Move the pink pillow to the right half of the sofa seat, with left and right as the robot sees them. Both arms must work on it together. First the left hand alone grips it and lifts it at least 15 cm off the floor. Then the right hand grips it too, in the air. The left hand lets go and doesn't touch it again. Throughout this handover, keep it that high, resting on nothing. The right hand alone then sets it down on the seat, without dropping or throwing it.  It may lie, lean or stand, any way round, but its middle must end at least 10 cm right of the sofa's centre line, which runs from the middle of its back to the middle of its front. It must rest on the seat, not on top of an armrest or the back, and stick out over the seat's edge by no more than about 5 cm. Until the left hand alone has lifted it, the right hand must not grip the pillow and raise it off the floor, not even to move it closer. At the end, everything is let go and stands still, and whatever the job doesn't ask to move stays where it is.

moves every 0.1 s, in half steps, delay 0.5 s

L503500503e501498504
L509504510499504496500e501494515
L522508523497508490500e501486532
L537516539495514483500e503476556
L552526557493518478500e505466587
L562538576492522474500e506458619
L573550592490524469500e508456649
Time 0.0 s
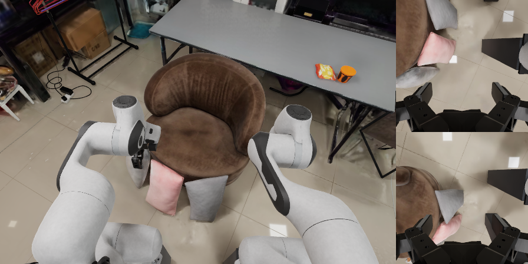C556 R573712355498600502492502400085e566631235 L449717363500600496491496400085e441630249

L580564608491526467500e512458674
L586578620492526463500e512466696
L587594629492526463500e515480712
L587610636495526462500e519496724
L583628641498524463500e523516731
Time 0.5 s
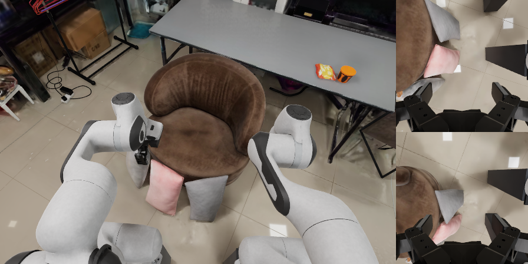C556 R573712355498600502492502400085e566631235 L456719370513599496481499402085e442627258

L576648642502520465500e527538733
L569670640505516468500e529560732
L561690632508512471500e531582726
L548710621509510476500e534604718
L533726608511506483500e534626706
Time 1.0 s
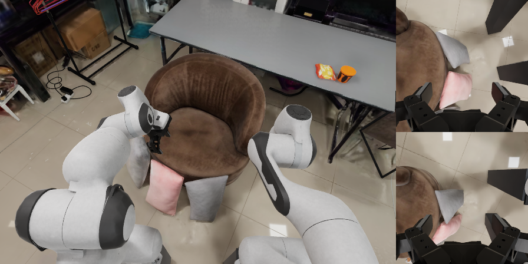C556 R573712355498600502492502400085e566631235 L471733391535593492467504406085e444624288

L520740592511504487500e536644689
L508750573513502494500e536658670
L499756551511502498500e535668651
L488758528511502504500e534674629
L480754508510502508500e533678608
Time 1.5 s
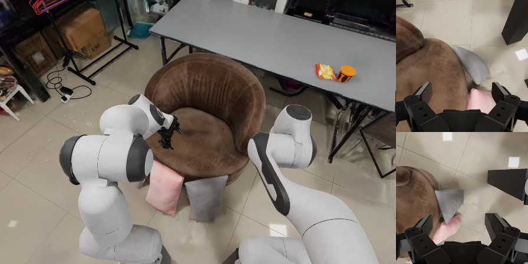C556 R573712355498600502492502400085e566631235 L481765412552585494463516409085e448636324

L472744490509502510500e532676588
L466730475508502513500e531668568
L462710465507502515500e528658551
L462688459507502515500e525644537
L464662457505502515500e523626523
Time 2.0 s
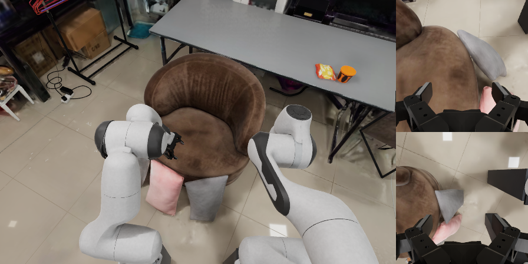C556 R573712355498600502492502400085e566631235 L480810418554584500464523410085e453661350

L469634461503504514500e520606516
L475602470504504512500e518584509
L483570483505502510500e516560504
L491540497504502506500e515536501
L496522505504502506500
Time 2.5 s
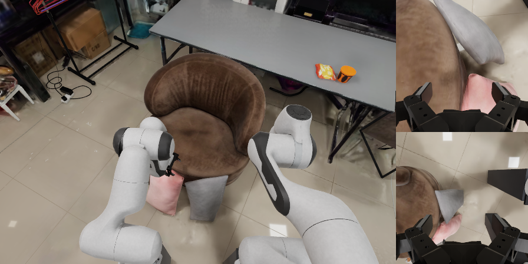C556 R573712355498600502492502400085e566631235 L473847408548588502462523410085e456686361

L499512508
L498510506
L499512502
L498512499
L498512499
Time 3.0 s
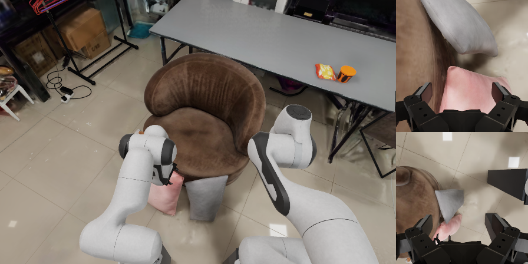C556 R573712355498600502492502400085e566631235 L470859403545589502461521411085e456698363

L496512499
L496512499
L498512499
L498512499
L498512499
L498512499
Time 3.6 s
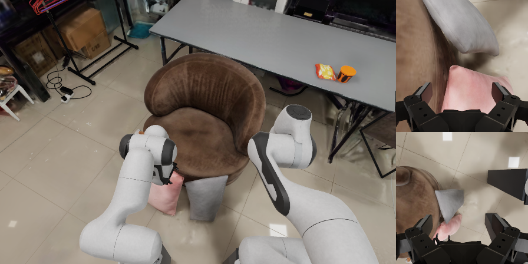C556 R573712355498600502492502400085e566631235 L470859404544590502460522411085e457698363

L498512499
L498510499
L498508499
L500506500
hold
hold
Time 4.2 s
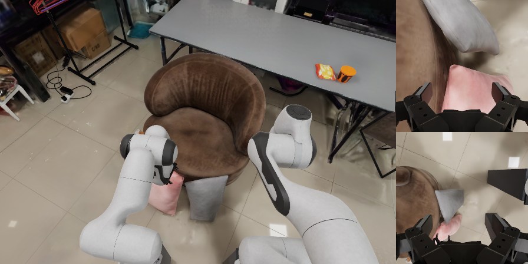C556 R573712355498600502492502400085e566631235 L470859404543590503460522411085e458698363

hold
hold
L504518506
L509536510
L514556514
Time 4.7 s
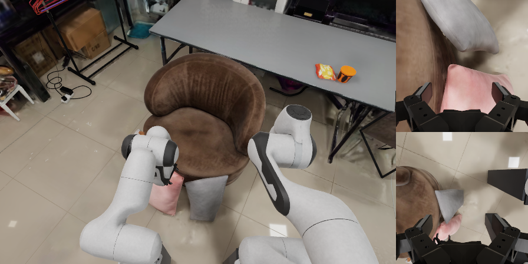C556 R573712355498600502492502400085e566631235 L470860404543590503459522411085e459701362

L518570515501498498500
L519572511
L520570509
L521562507
L523554508
L525548503498494499500
L527544497498494499500
L528540493498494499500
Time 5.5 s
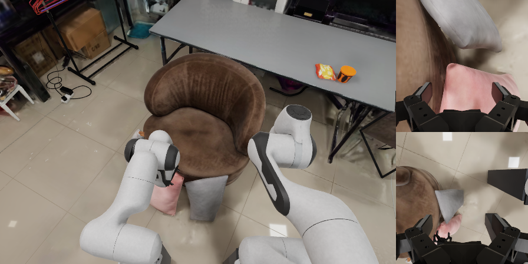C556 R573712355498600502492502400085e566631235 L472870405543590503458523412085e459709362

L527538491498494499500
L525536490498494499500
L523536489
L517526495
L511516500
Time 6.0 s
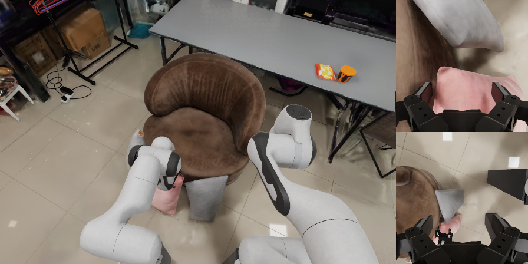C556 R573712355498600502492502400085e566631235 L475880404543590503458523412085e461719361

L506506502498498499500
L504498501497502501500
L501494498494508504500
L499494496494514506500
L499492491491518507500
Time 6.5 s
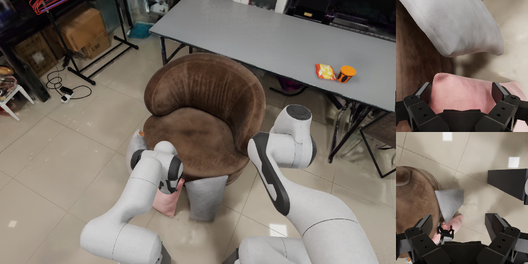C556 R573712355498600502492502400085e566631235 L479885401543590503458523412085e462724359

L500492489491518507500
L500490487489516507500
L498490487490514505500
L500496489490508503500
L499502491491504501500
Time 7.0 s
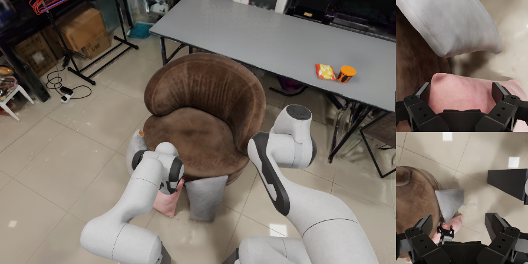C556 R573712355498600502492502400085e566631235 L478886401540591500452521415085e464725358

L500504494491502501500
L500510494492500499500
L501514496492500499500e488516498
L501516496494500500500
L501512498494498500500
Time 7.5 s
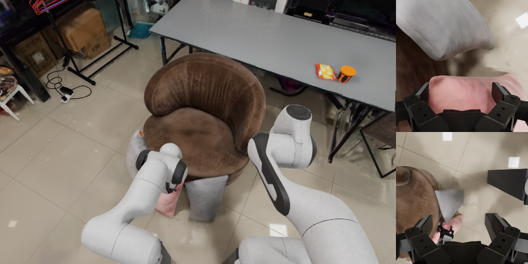C556 R573712355498600502492502400085e566631235 L478886400537593495445518419085e467725357

L501508498494498498500
L501504498494498498500
L501502498494498498500
L501500498494496498500
L501500498494496498500
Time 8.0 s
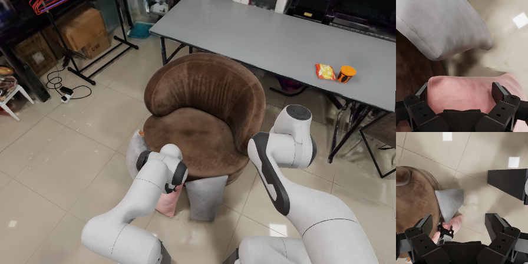C556 R573712355498600502492502400085e566631235 L478887400536593494443517419085e467727357

hold
hold
L503500499497498497460
L502500501497498497460
L500500500499498497460
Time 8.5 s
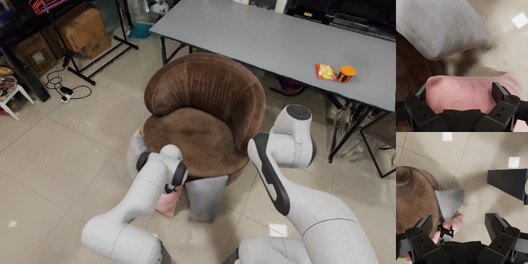C556 R573712355498600502492502400085e566631235 L478888400536593493444516419085e467727357

L500500500499500497460
L503500499499500497460
L507500498501502498460
L509500499501502496460
L509500499501502496460
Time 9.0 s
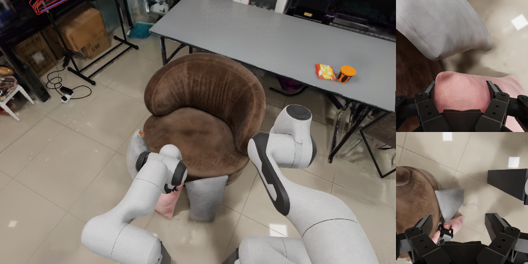C556 R573712355498600502492502400085e566631235 L478888400536593492444515418055e466727357

L509500499
L509500499
L509500499
L509500499
L508486495
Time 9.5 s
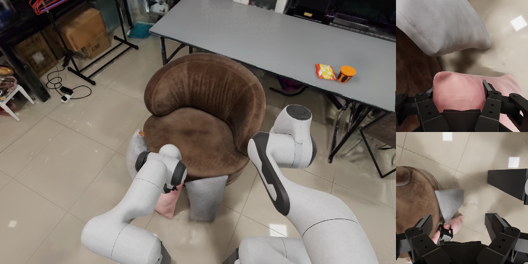C556 R573712355498600502492502400085e566631235 L477888400536593492445514417052e466726357

L507472492
L501450479
L494432468
L486414457503502497460
L481402446504502495460
L480402448502502494460
L478398443502502494460
L472394441501502496462
L472400441503502499464
L473392439501502498466
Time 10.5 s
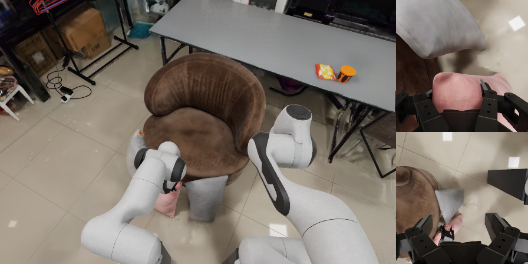C556 R573712355498600502492502400085e566631235 L474883395535593492445513417041e465720359

L472386441503502499466e463376504
L471384445503504499467e462376499
L473376450
L476368455503506499490
L479364458502506501490
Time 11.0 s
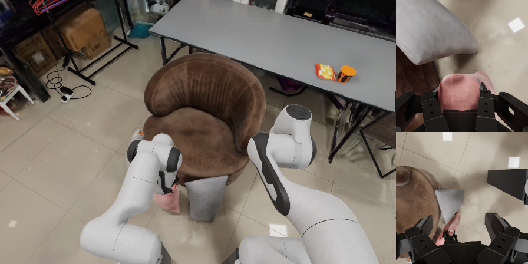C556 R573712355498600502492502400085e566631235 L469871387537593491445514418033e461706362

L483360464502510501490
L486358467502512501490
L484358469502514501490e485360454
L486384469500510500490e483386460
L486384469498508499490
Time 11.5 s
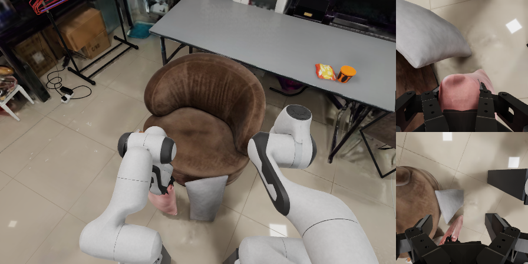C556 R573712355498600502492502400085e566631235 L464856381537592491444515419033e456690362

L486384469498508499490
L486378467498508499490
L489394471498506499490
L490388469498508499490
L493384468498508499490e490392428
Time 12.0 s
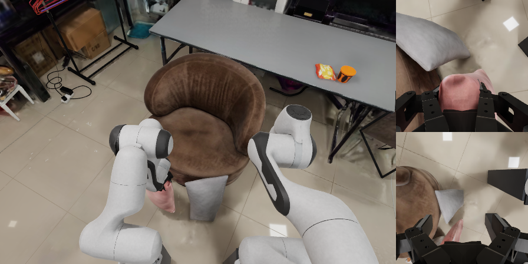C556 R573712355498600502492502400085e566631235 L462838380536593490439516423033e454673357

L493376466498510499490e492388416
L495394466500506500490
L493388466500506500490
L491384465500508500490
L492378463498510499490
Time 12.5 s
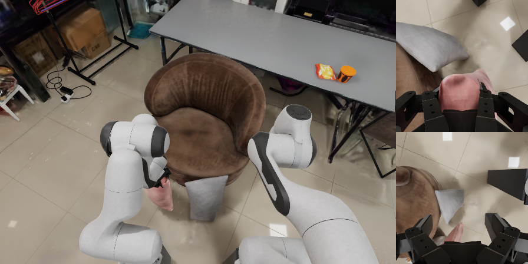C556 R573712355498600502492502400085e566631235 L460824379536593488435515426033e453660350

L495396466500508500490
L498392465500506500490
L499390461500508500490
L497384461498508499490
L500402464501506498490
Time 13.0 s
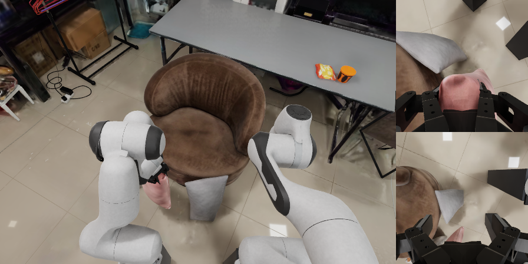C556 R573712355498600502492502400085e566631235 L457809379535593486431515429033e451648341

L502398465501506498490
L501394462501508498490
L502386460501510498490
L505404463501506496490
R497502509499496502500 L510400465501508496490
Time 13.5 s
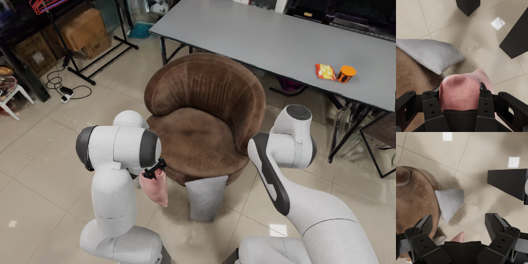C556 R573712355498600502492502400085e566631235 L455793378533593483428514432033e450637328

R493504519499494504500 L513398464501512496490
R490504528498490506500 L513392464501516496490
R490506528498492506500 L513410469503514497490
R483510541497488509500 L521408471503518497490
R479514552496484511500 L525406473501526496490
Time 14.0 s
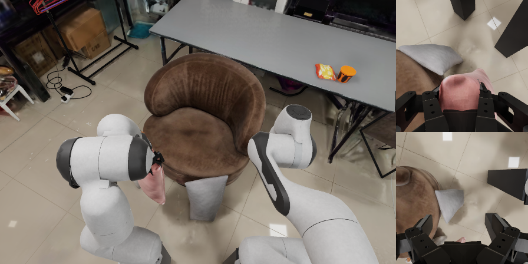C556 R573712355498600502492502400085e566631235 L453778377532593482424514436033e446629315

R476516560495482513500 L529404472501530496490
R470518578494478517500 L538406482501536496490
R467522592493474519500 L548412490501542498490
R472520583492476516500 L546434491501536498490
R469522591492474516500 L549450494501538496490
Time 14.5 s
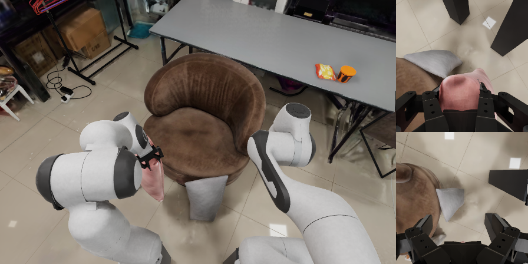C556 R571712358497600503497503400085e567629239 L454763376530593478417513445033e443625302

R467524597491472518500 L549462494501542496490
R468520588494474517500 L541470492501540496490
R468522595494474517500 L544472495499542497490
R467522599494472517500 L546474497499544497490
R470520589494474517500 L540478500499542497490
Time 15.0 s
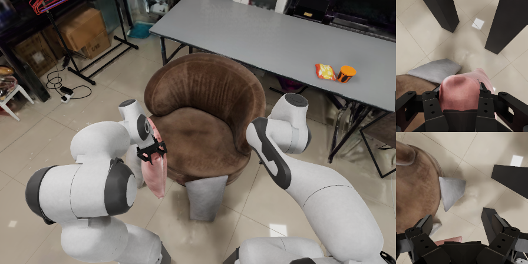C556 R566714370488599500511501401085e570625253 L460749377524593472408513463033e442623295

R469522593494472517500 L544480503499544497490
R466522594491470518500 L545482506498546499490
R469520585492474516500 L541484504496542499490
R467520590491472518500 L545484506496542499490
R466520594491470518500 L545482506496544499490
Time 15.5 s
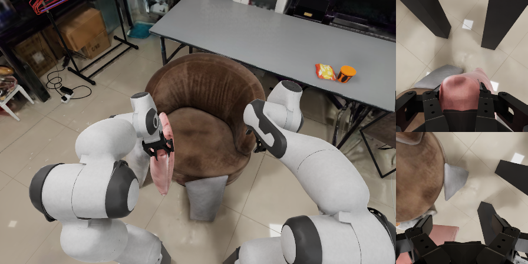C556 R561716384479598496527502404085e570623271 L467744378518593468402513485033e444623295

R469518587492472516500 L539484503496542499490
R469520593494472517500 L543480505496544499490
R465522596493470519500 L545478506496546499490
R469520587493474519500 L539480503496542499490
R467520590493472519500 L543478505496544499490
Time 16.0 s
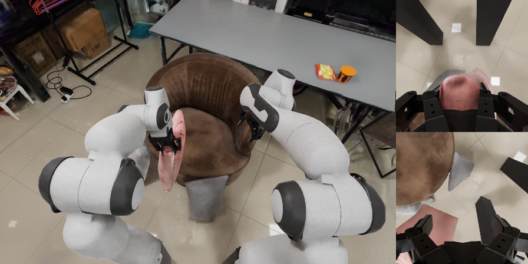C556 R555719398471595490542503409085e569625290 L474741380509593465401513508033e446624299

R469520591493472519500 L543478505496544499490
R474518584494474517500 L538480505496540499490
R476516578495476515500 L538480505496540499490
R479516571495480515500 L535482504496538499490
R480512561495482513500 L532484501496534499490
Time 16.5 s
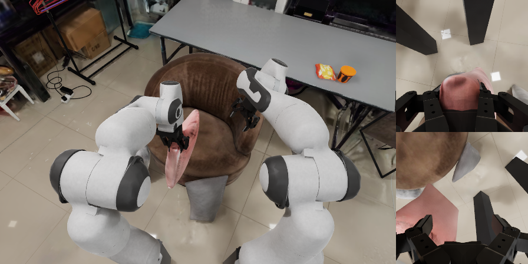C556 R549722413465592482556505417085e567631308 L481737383500593463406512530033e450625302

R484510551497484514500 L528486499496530499490
R488506538498488512500 L518488496496522499490
R490506533498490510500 L515488495496520499490
R490504526497490509500 L513490494496520499490
R489504526497490509500 L513488494496520499490
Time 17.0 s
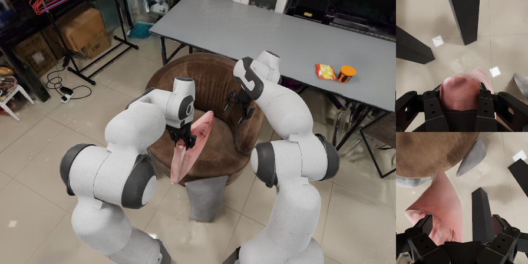C556 R545724424462589475566507425085e566640323 L487734385492593464414512549033e453626305

R489504526497492509500 L515488493496520499490
R490506528498492510500 L517488493496520499490
R490508526498492510500 L517488493496520499490
R493508521499494508500 L513490492496516499490
R495506515497494508500 L510492491498512499490
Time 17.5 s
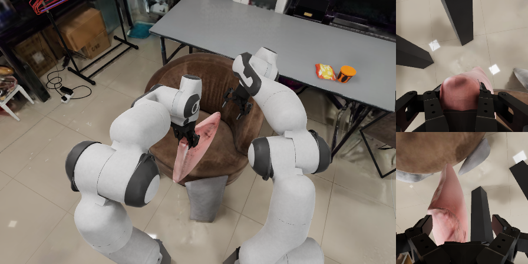C556 R544725429461588472570509429085e567646329 L490733386489593464419512557033e454627307

R495504509497496508500 L504494489498510499490
R495502507497496508500 L502496488496510499490
R496502505498498506500 L502496488496508499490
R496502505498498506500 L502494488496508499490
R496502505498498506500 L504494489496508499490
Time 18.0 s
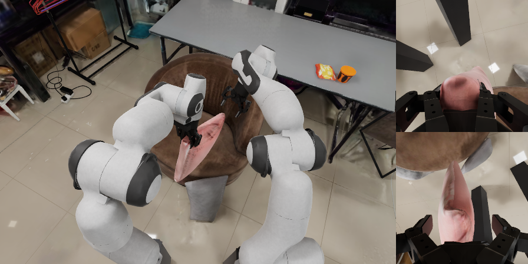C556 R543725432460587471571510431085e567650333 L492732387487593465422512562033e455627307

R496504505498498506500 L504494489497508497490
R496504505498498506500 L504494489497508497490
R497504503498498506500 L504494489497508497490
R497504503498498506500 L504494489497508497490
R497504503498498506500 L504494489496508499490
R497504503498498506500 L504494489498506499490
R497504503498498506500 L504494489
R496504505498498506500 L503494491
R498504506 L503494491
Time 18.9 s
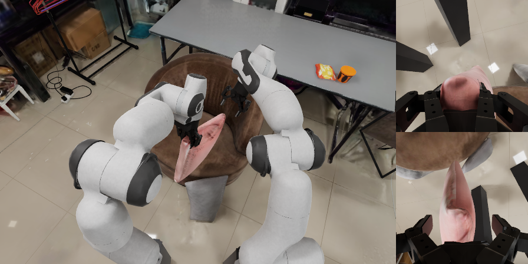C556 R543725433460587471572510431085e567650334 L492732387486593465423512563032e455627308

R499502504 L502494490
L502494490
L502494490
L502494490
L502494490
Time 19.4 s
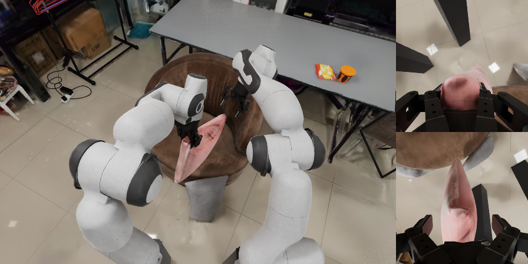C556 R542726433458586470572510431085e567651334 L492732387486593465424513563032e455627308

L501494492
L500494494
L499494496
L497494497
L497494497
L497496497
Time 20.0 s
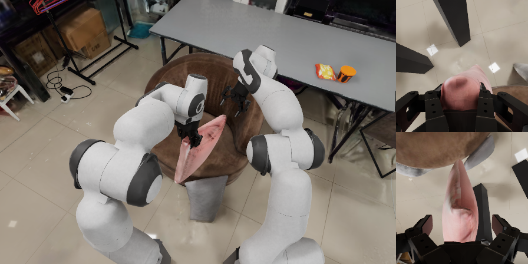C556 R542726433458585469572511431085e568652335 L492732386486592464424513564032e455627308

L497496497
L497496497
R491520490501500496500 L497496497
R481538481503500492500 L497496497
R473560473503500491500 L497496497
R469570468503500491500
R476556466503500491500
R485544465503500491500
R493530468505500491500 L499504497
R496524469505500493500 L499504497
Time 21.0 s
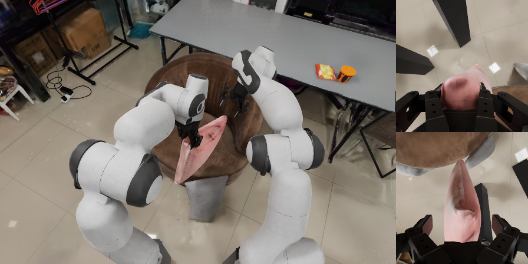C556 R540729433458586469572511431085e567652335 L493731386486592464425513565032e455627307

R498518470505500493500 L501504498
R499516472505500493500
R499514474505500493500
R499512474505500493500
R499512474505500493500
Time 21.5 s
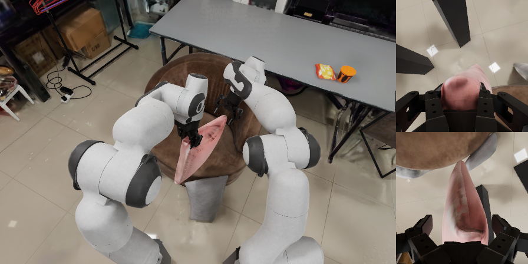C556 R535739430459586469572509431085e564652335 L492731386486592465425513565032e455627307

R498512476505500493500
R500508477506500494500
R503502480506498496500
R505496481504498495500
R507494481504500495500
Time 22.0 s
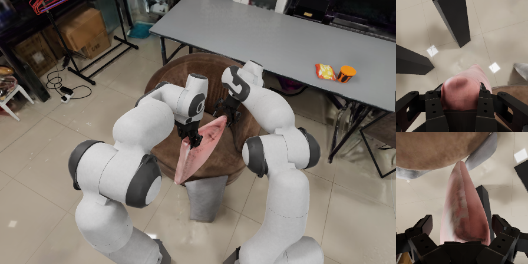C556 R534743428460586469572509431085e564651334 L492731386486592464425513565032e455627307

R506492483504500495500
R506494483504500495500
R506494483504500495500
R507494481504500495500
R507494481504500495500
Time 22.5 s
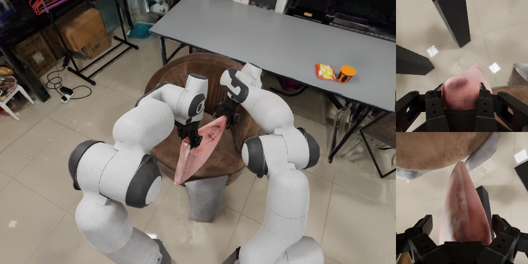C556 R533745428460586469572509431085e564651334 L492731385486592464425513565032e455627307

R507494481504500495500
R506494483504500495500
R506494483504500495500
R505496481504500495500
R505500481
R505504481
R504506482
R504506482
R504506484
R505504485
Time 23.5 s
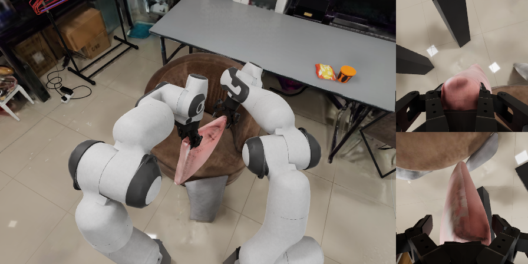C556 R533743428460587471572510431085e564650333 L492731386486592465425513565032e455627307

R505504485
R505504485
R505504485
R505504485
R505504485
R505502487
R505500491
R506500496
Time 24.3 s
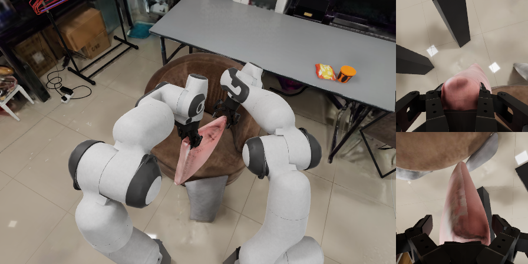C556 R533744427460587471572510431085e564649332 L492731386486592465425513565032e455627307

R506502500
R506504500499498496460
R506504502499500497460
R504502501499500497460
R504502501499500497460
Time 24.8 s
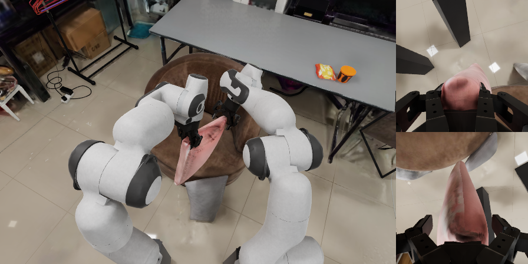C556 R533744426460587471572510431085e563647331 L492731386486592465425513565032e455627307

R504502501499500497460
R504502501499500497460
R500502500498500499464
R500502500498500499470
R500502500498500499472
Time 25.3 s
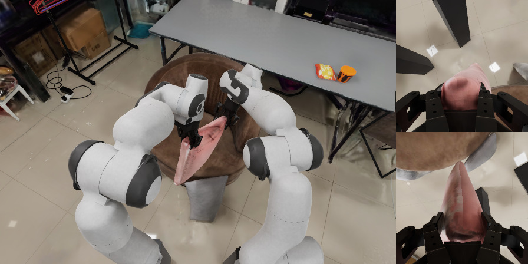C556 R533744425461588471572510431044e563647331 L492731386486592465425513565032e455627307

R500502500498500499472
R500502500498500499472
hold
hold
hold
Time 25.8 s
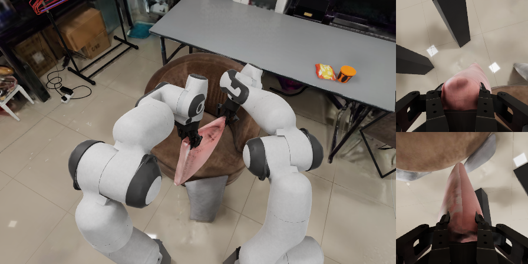C556 R534744426462588471572509432028e563647331 L492732385486592465425513565031e455627307

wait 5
L500498500500500500540
L499498502500500500540
L499496502500500500540
R497500503 L501494504500500500540
R498496506 L503480510498500499532
R501494509 L503468514497500501519
R501492509 L503446520496500501507
R502494507 L504430525
R507504505506506502490 L479428518
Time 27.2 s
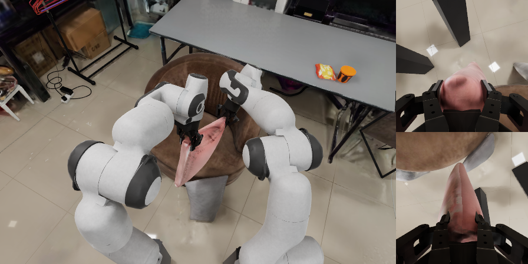C556 R534745425462588470573508432028e563647331 L493730386486593466425513565065e455627306

R511512504511510504490 L454434511
R519524505518518509490 L424458494
R525534501525524513490 L404480482
R531538490532530518490 L404496476
R538536482537532520490 L413508469
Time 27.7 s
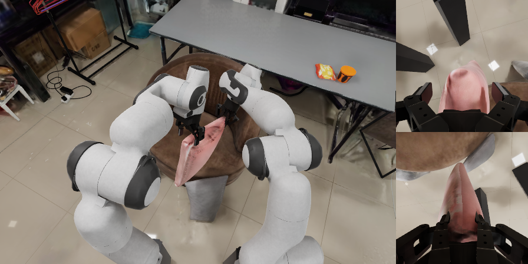C556 R534744425462588471573508432028e563647331 L494720389486593466425513565085e454626305

R543534475541534521490 L440514472497504503500
R542532471542534519490 L463514478497504503500
R543530469543534517490 L481514487497506501500
R543532469541536515490 L488516493497506501500
R544532471541536515490 L489516496497506501500
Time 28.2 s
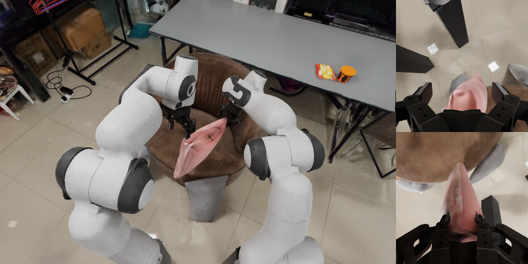C556 R538753431455589488562521424028e565646329 L481712388488593465424514563085e451625301

R548534473540536512490 L489516496497506501500
R552534474538536512490 L489516496499506502500
R556536475538536512490 L489516496499506502500
R557540478537536509490 L488516498499506502500
R559550483537534509490 L488516498499506502500
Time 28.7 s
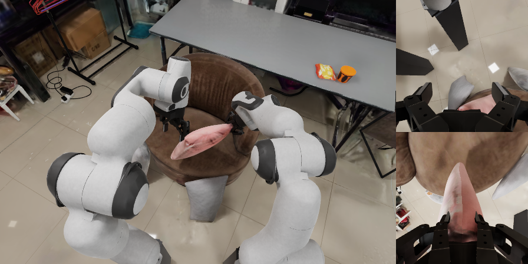C556 R545762431445581522540548422028e568642325 L478712386488593465423514563085e449624298

R557570484535534508490 L488514498499506502500
R552586485537532509490 L488514498499506502500
R541598485535526510490 L488514498499506502500
R538606484533522508490 L488514498499506502500
R533602484528520506490 L488514498499506502500
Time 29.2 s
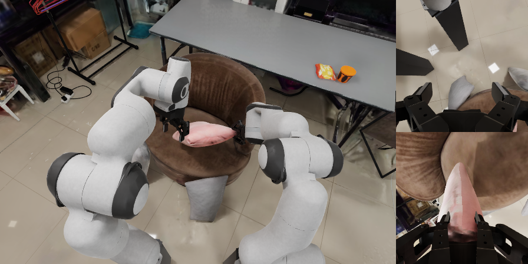C556 R552769431446565554516571431028e573643326 L478712386488593465424514563085e449624298

R527602484526518503490 L490514498
R522600487525516503490 L494510498
R519600490525514501490 L496506499
R517578493517512500490
R516582497517510500490
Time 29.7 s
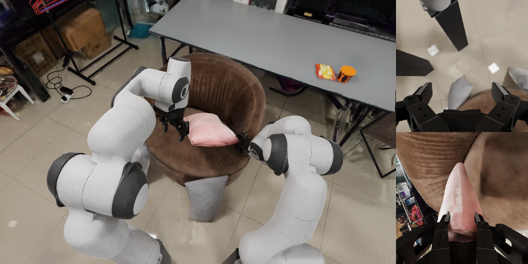C556 R558784431452545575500586449028e580652334 L477713386487593465424514564085e449624298

R515586499518510498490
R515592501520510499490
R514578497516510497490
R513586494516510497490
R514590497518510498490
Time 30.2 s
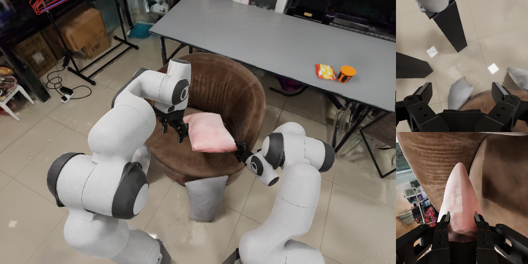C556 R560800429455532583495592461028e584667343 L477714386486593465425514565085e449624298

R513598498520510499490
R513580498516510497490
R514588497516510497490
R513588498516510497490
R515588501518510498490
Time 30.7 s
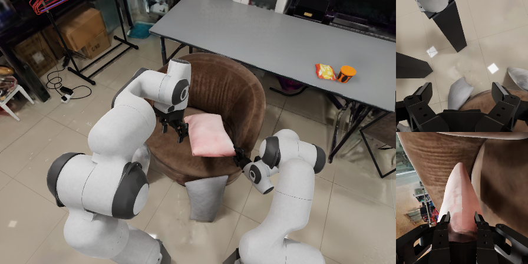C556 R560814429456522587493596472028e586684349 L477714386486593465425513565085e449624298

R515568501513510498490
R515564501511510498490
R515554501508510496490
R516548502508510496490
R515542501508508496490
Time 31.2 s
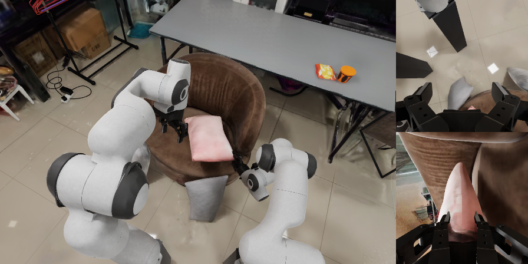C556 R560828429457513589492598482028e587701351 L477714386486593465425513565085e449624298

R515532501505508498490
R513528498505508498490
R511526498503508497490
R512524496503508497490
R512526496503508497490
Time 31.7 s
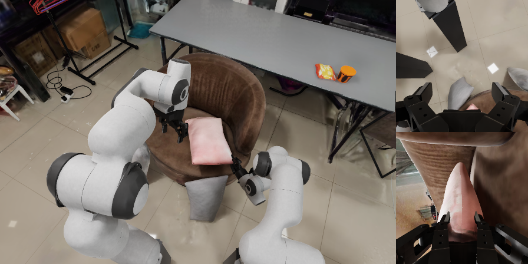C556 R560838429458508590491599487028e587714351 L477714386486593465425513565085e449624298

R512526496503508497490
R512524496503508497490
R512518496503508497490
R512512496501508496490
R512508496501508496490
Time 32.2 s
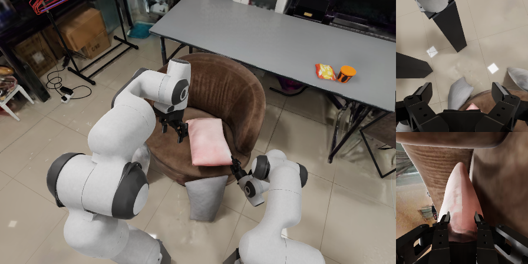C556 R560842430458507591491599489028e587720350 L477714386486593465425513565085e449624298

R512508496501508496490
R512506496501508496490
R510508495499508496490
R510508495499508496490
R511508493499508496490
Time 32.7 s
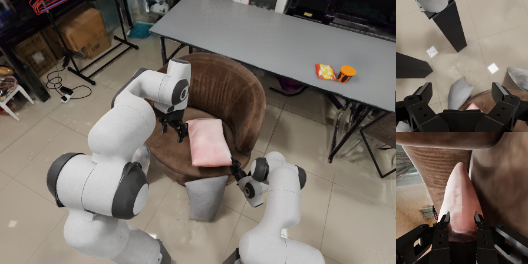C556 R560844430458506591491599490028e587723349 L477714386486593465425513565085e449624298

R511508493499508496490
R511508493499508496490
R511508493499508496490
R511508493499508496490
R509508493499506497490
R505506491
R503506492
R502504494
R502502494
R502502494
R502502494
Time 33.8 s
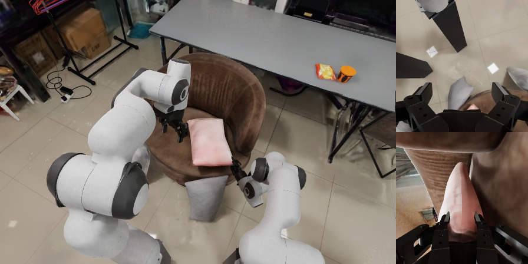C556 R561845430460506592492599490028e587723349 L477714386486593465425513565085e449624298

R502502494
R502502494
R502502494
R502502494
R501502496
R503502497
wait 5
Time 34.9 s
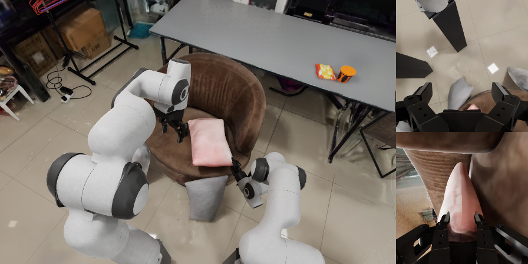C556 R561845429461506592492599490028e587723349 L477714386486593465425513565085e449624298

hold
R501500498500500500540
R501500498500500500540
R499500497500500500540
R499500496500500500540
R499498496500500500537
R500496494500498500525
R507494481500498500512
R512492468
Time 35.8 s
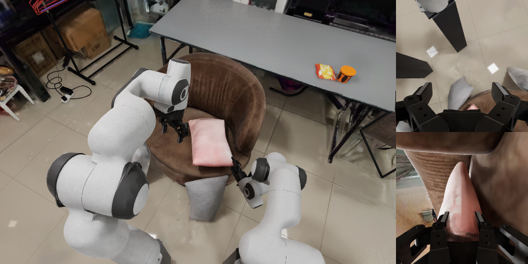C556 R562845429462506592492599490048e588723349 L477714386486593465425513565085e449624298

R521484448
R526476433
R519472447
R516456444501494503500
R515442442501492503500
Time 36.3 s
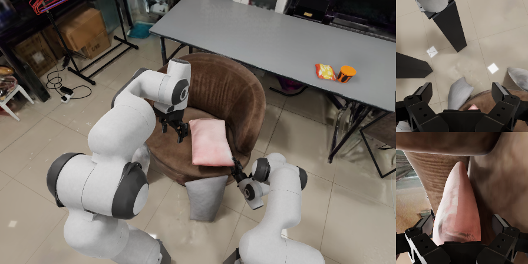C556 R563846427462507592493599489085e589723349 L477714386486593465425513565085e449624298

R513432441501492503500
R516428438499492502500
R509440457499492502500
R501454475499492502500
R493466489501492503500
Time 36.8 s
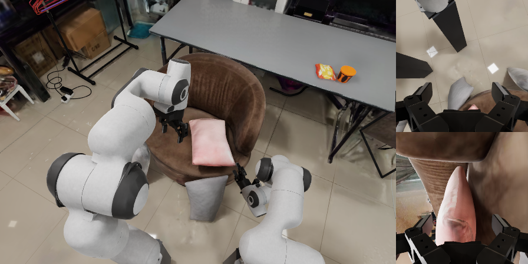C556 R568845416465506593492599490085e592721348 L477714386486593465425513565085e449624298

R489476496502490501500
R488480498502490501500
R488482498501490503500
R490482498501490503500
R489482500501490503500
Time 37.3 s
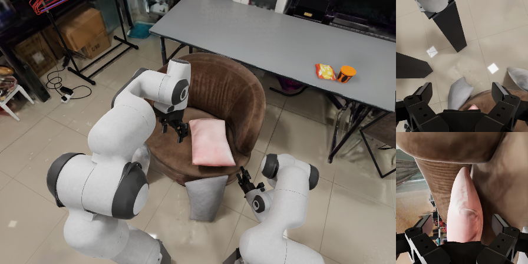C556 R572839409465507594492599489085e596714348 L477714386486593465425513565085e449624298

R489482500501490503500
R489482500501490503500
R489482500501490503500
R489482500501490503500
R494484500501492503500
R498488499
R499494497
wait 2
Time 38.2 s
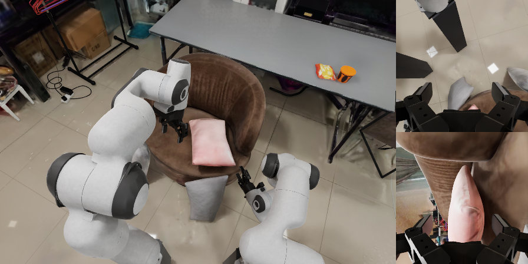C556 R570838408463507593493599490085e596713348 L477714386486593465425513565085e449624298

hold
hold
hold
hold
hold
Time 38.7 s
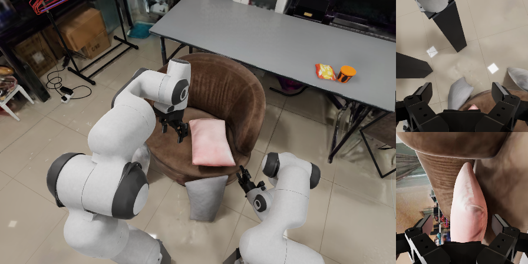C556 R570836408461506592493599490085e596712348 L477714386486593465425513565085e449624298

hold
hold
hold
R503500503
hold
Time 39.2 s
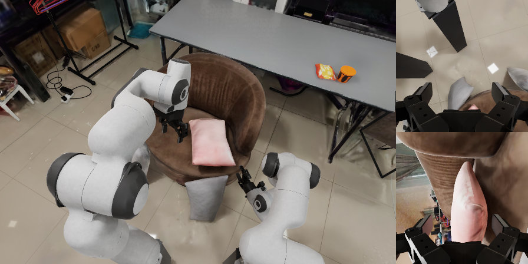C556 R570836408461506592492599490085e596712348 L477714386486593465425513565085e449624298

hold
hold
hold
hold
hold
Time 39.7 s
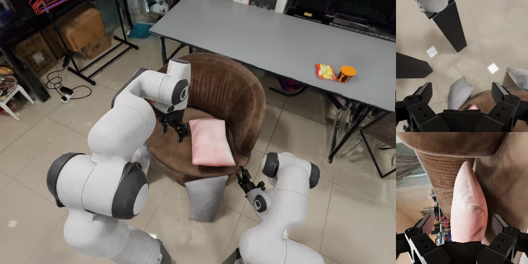C556 R570836408461506592492599490085e595712348 L477714386486593465425513565085e449624298

hold
hold
hold
hold
hold
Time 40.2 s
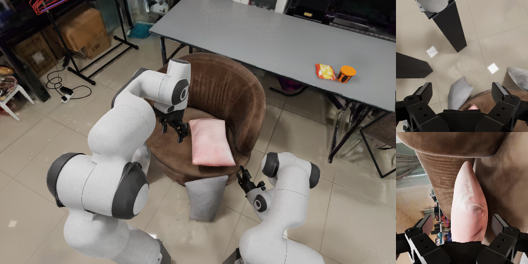C556 R570836408461506592492599490085e595712348 L477714386486593465425513565085e449624298

done
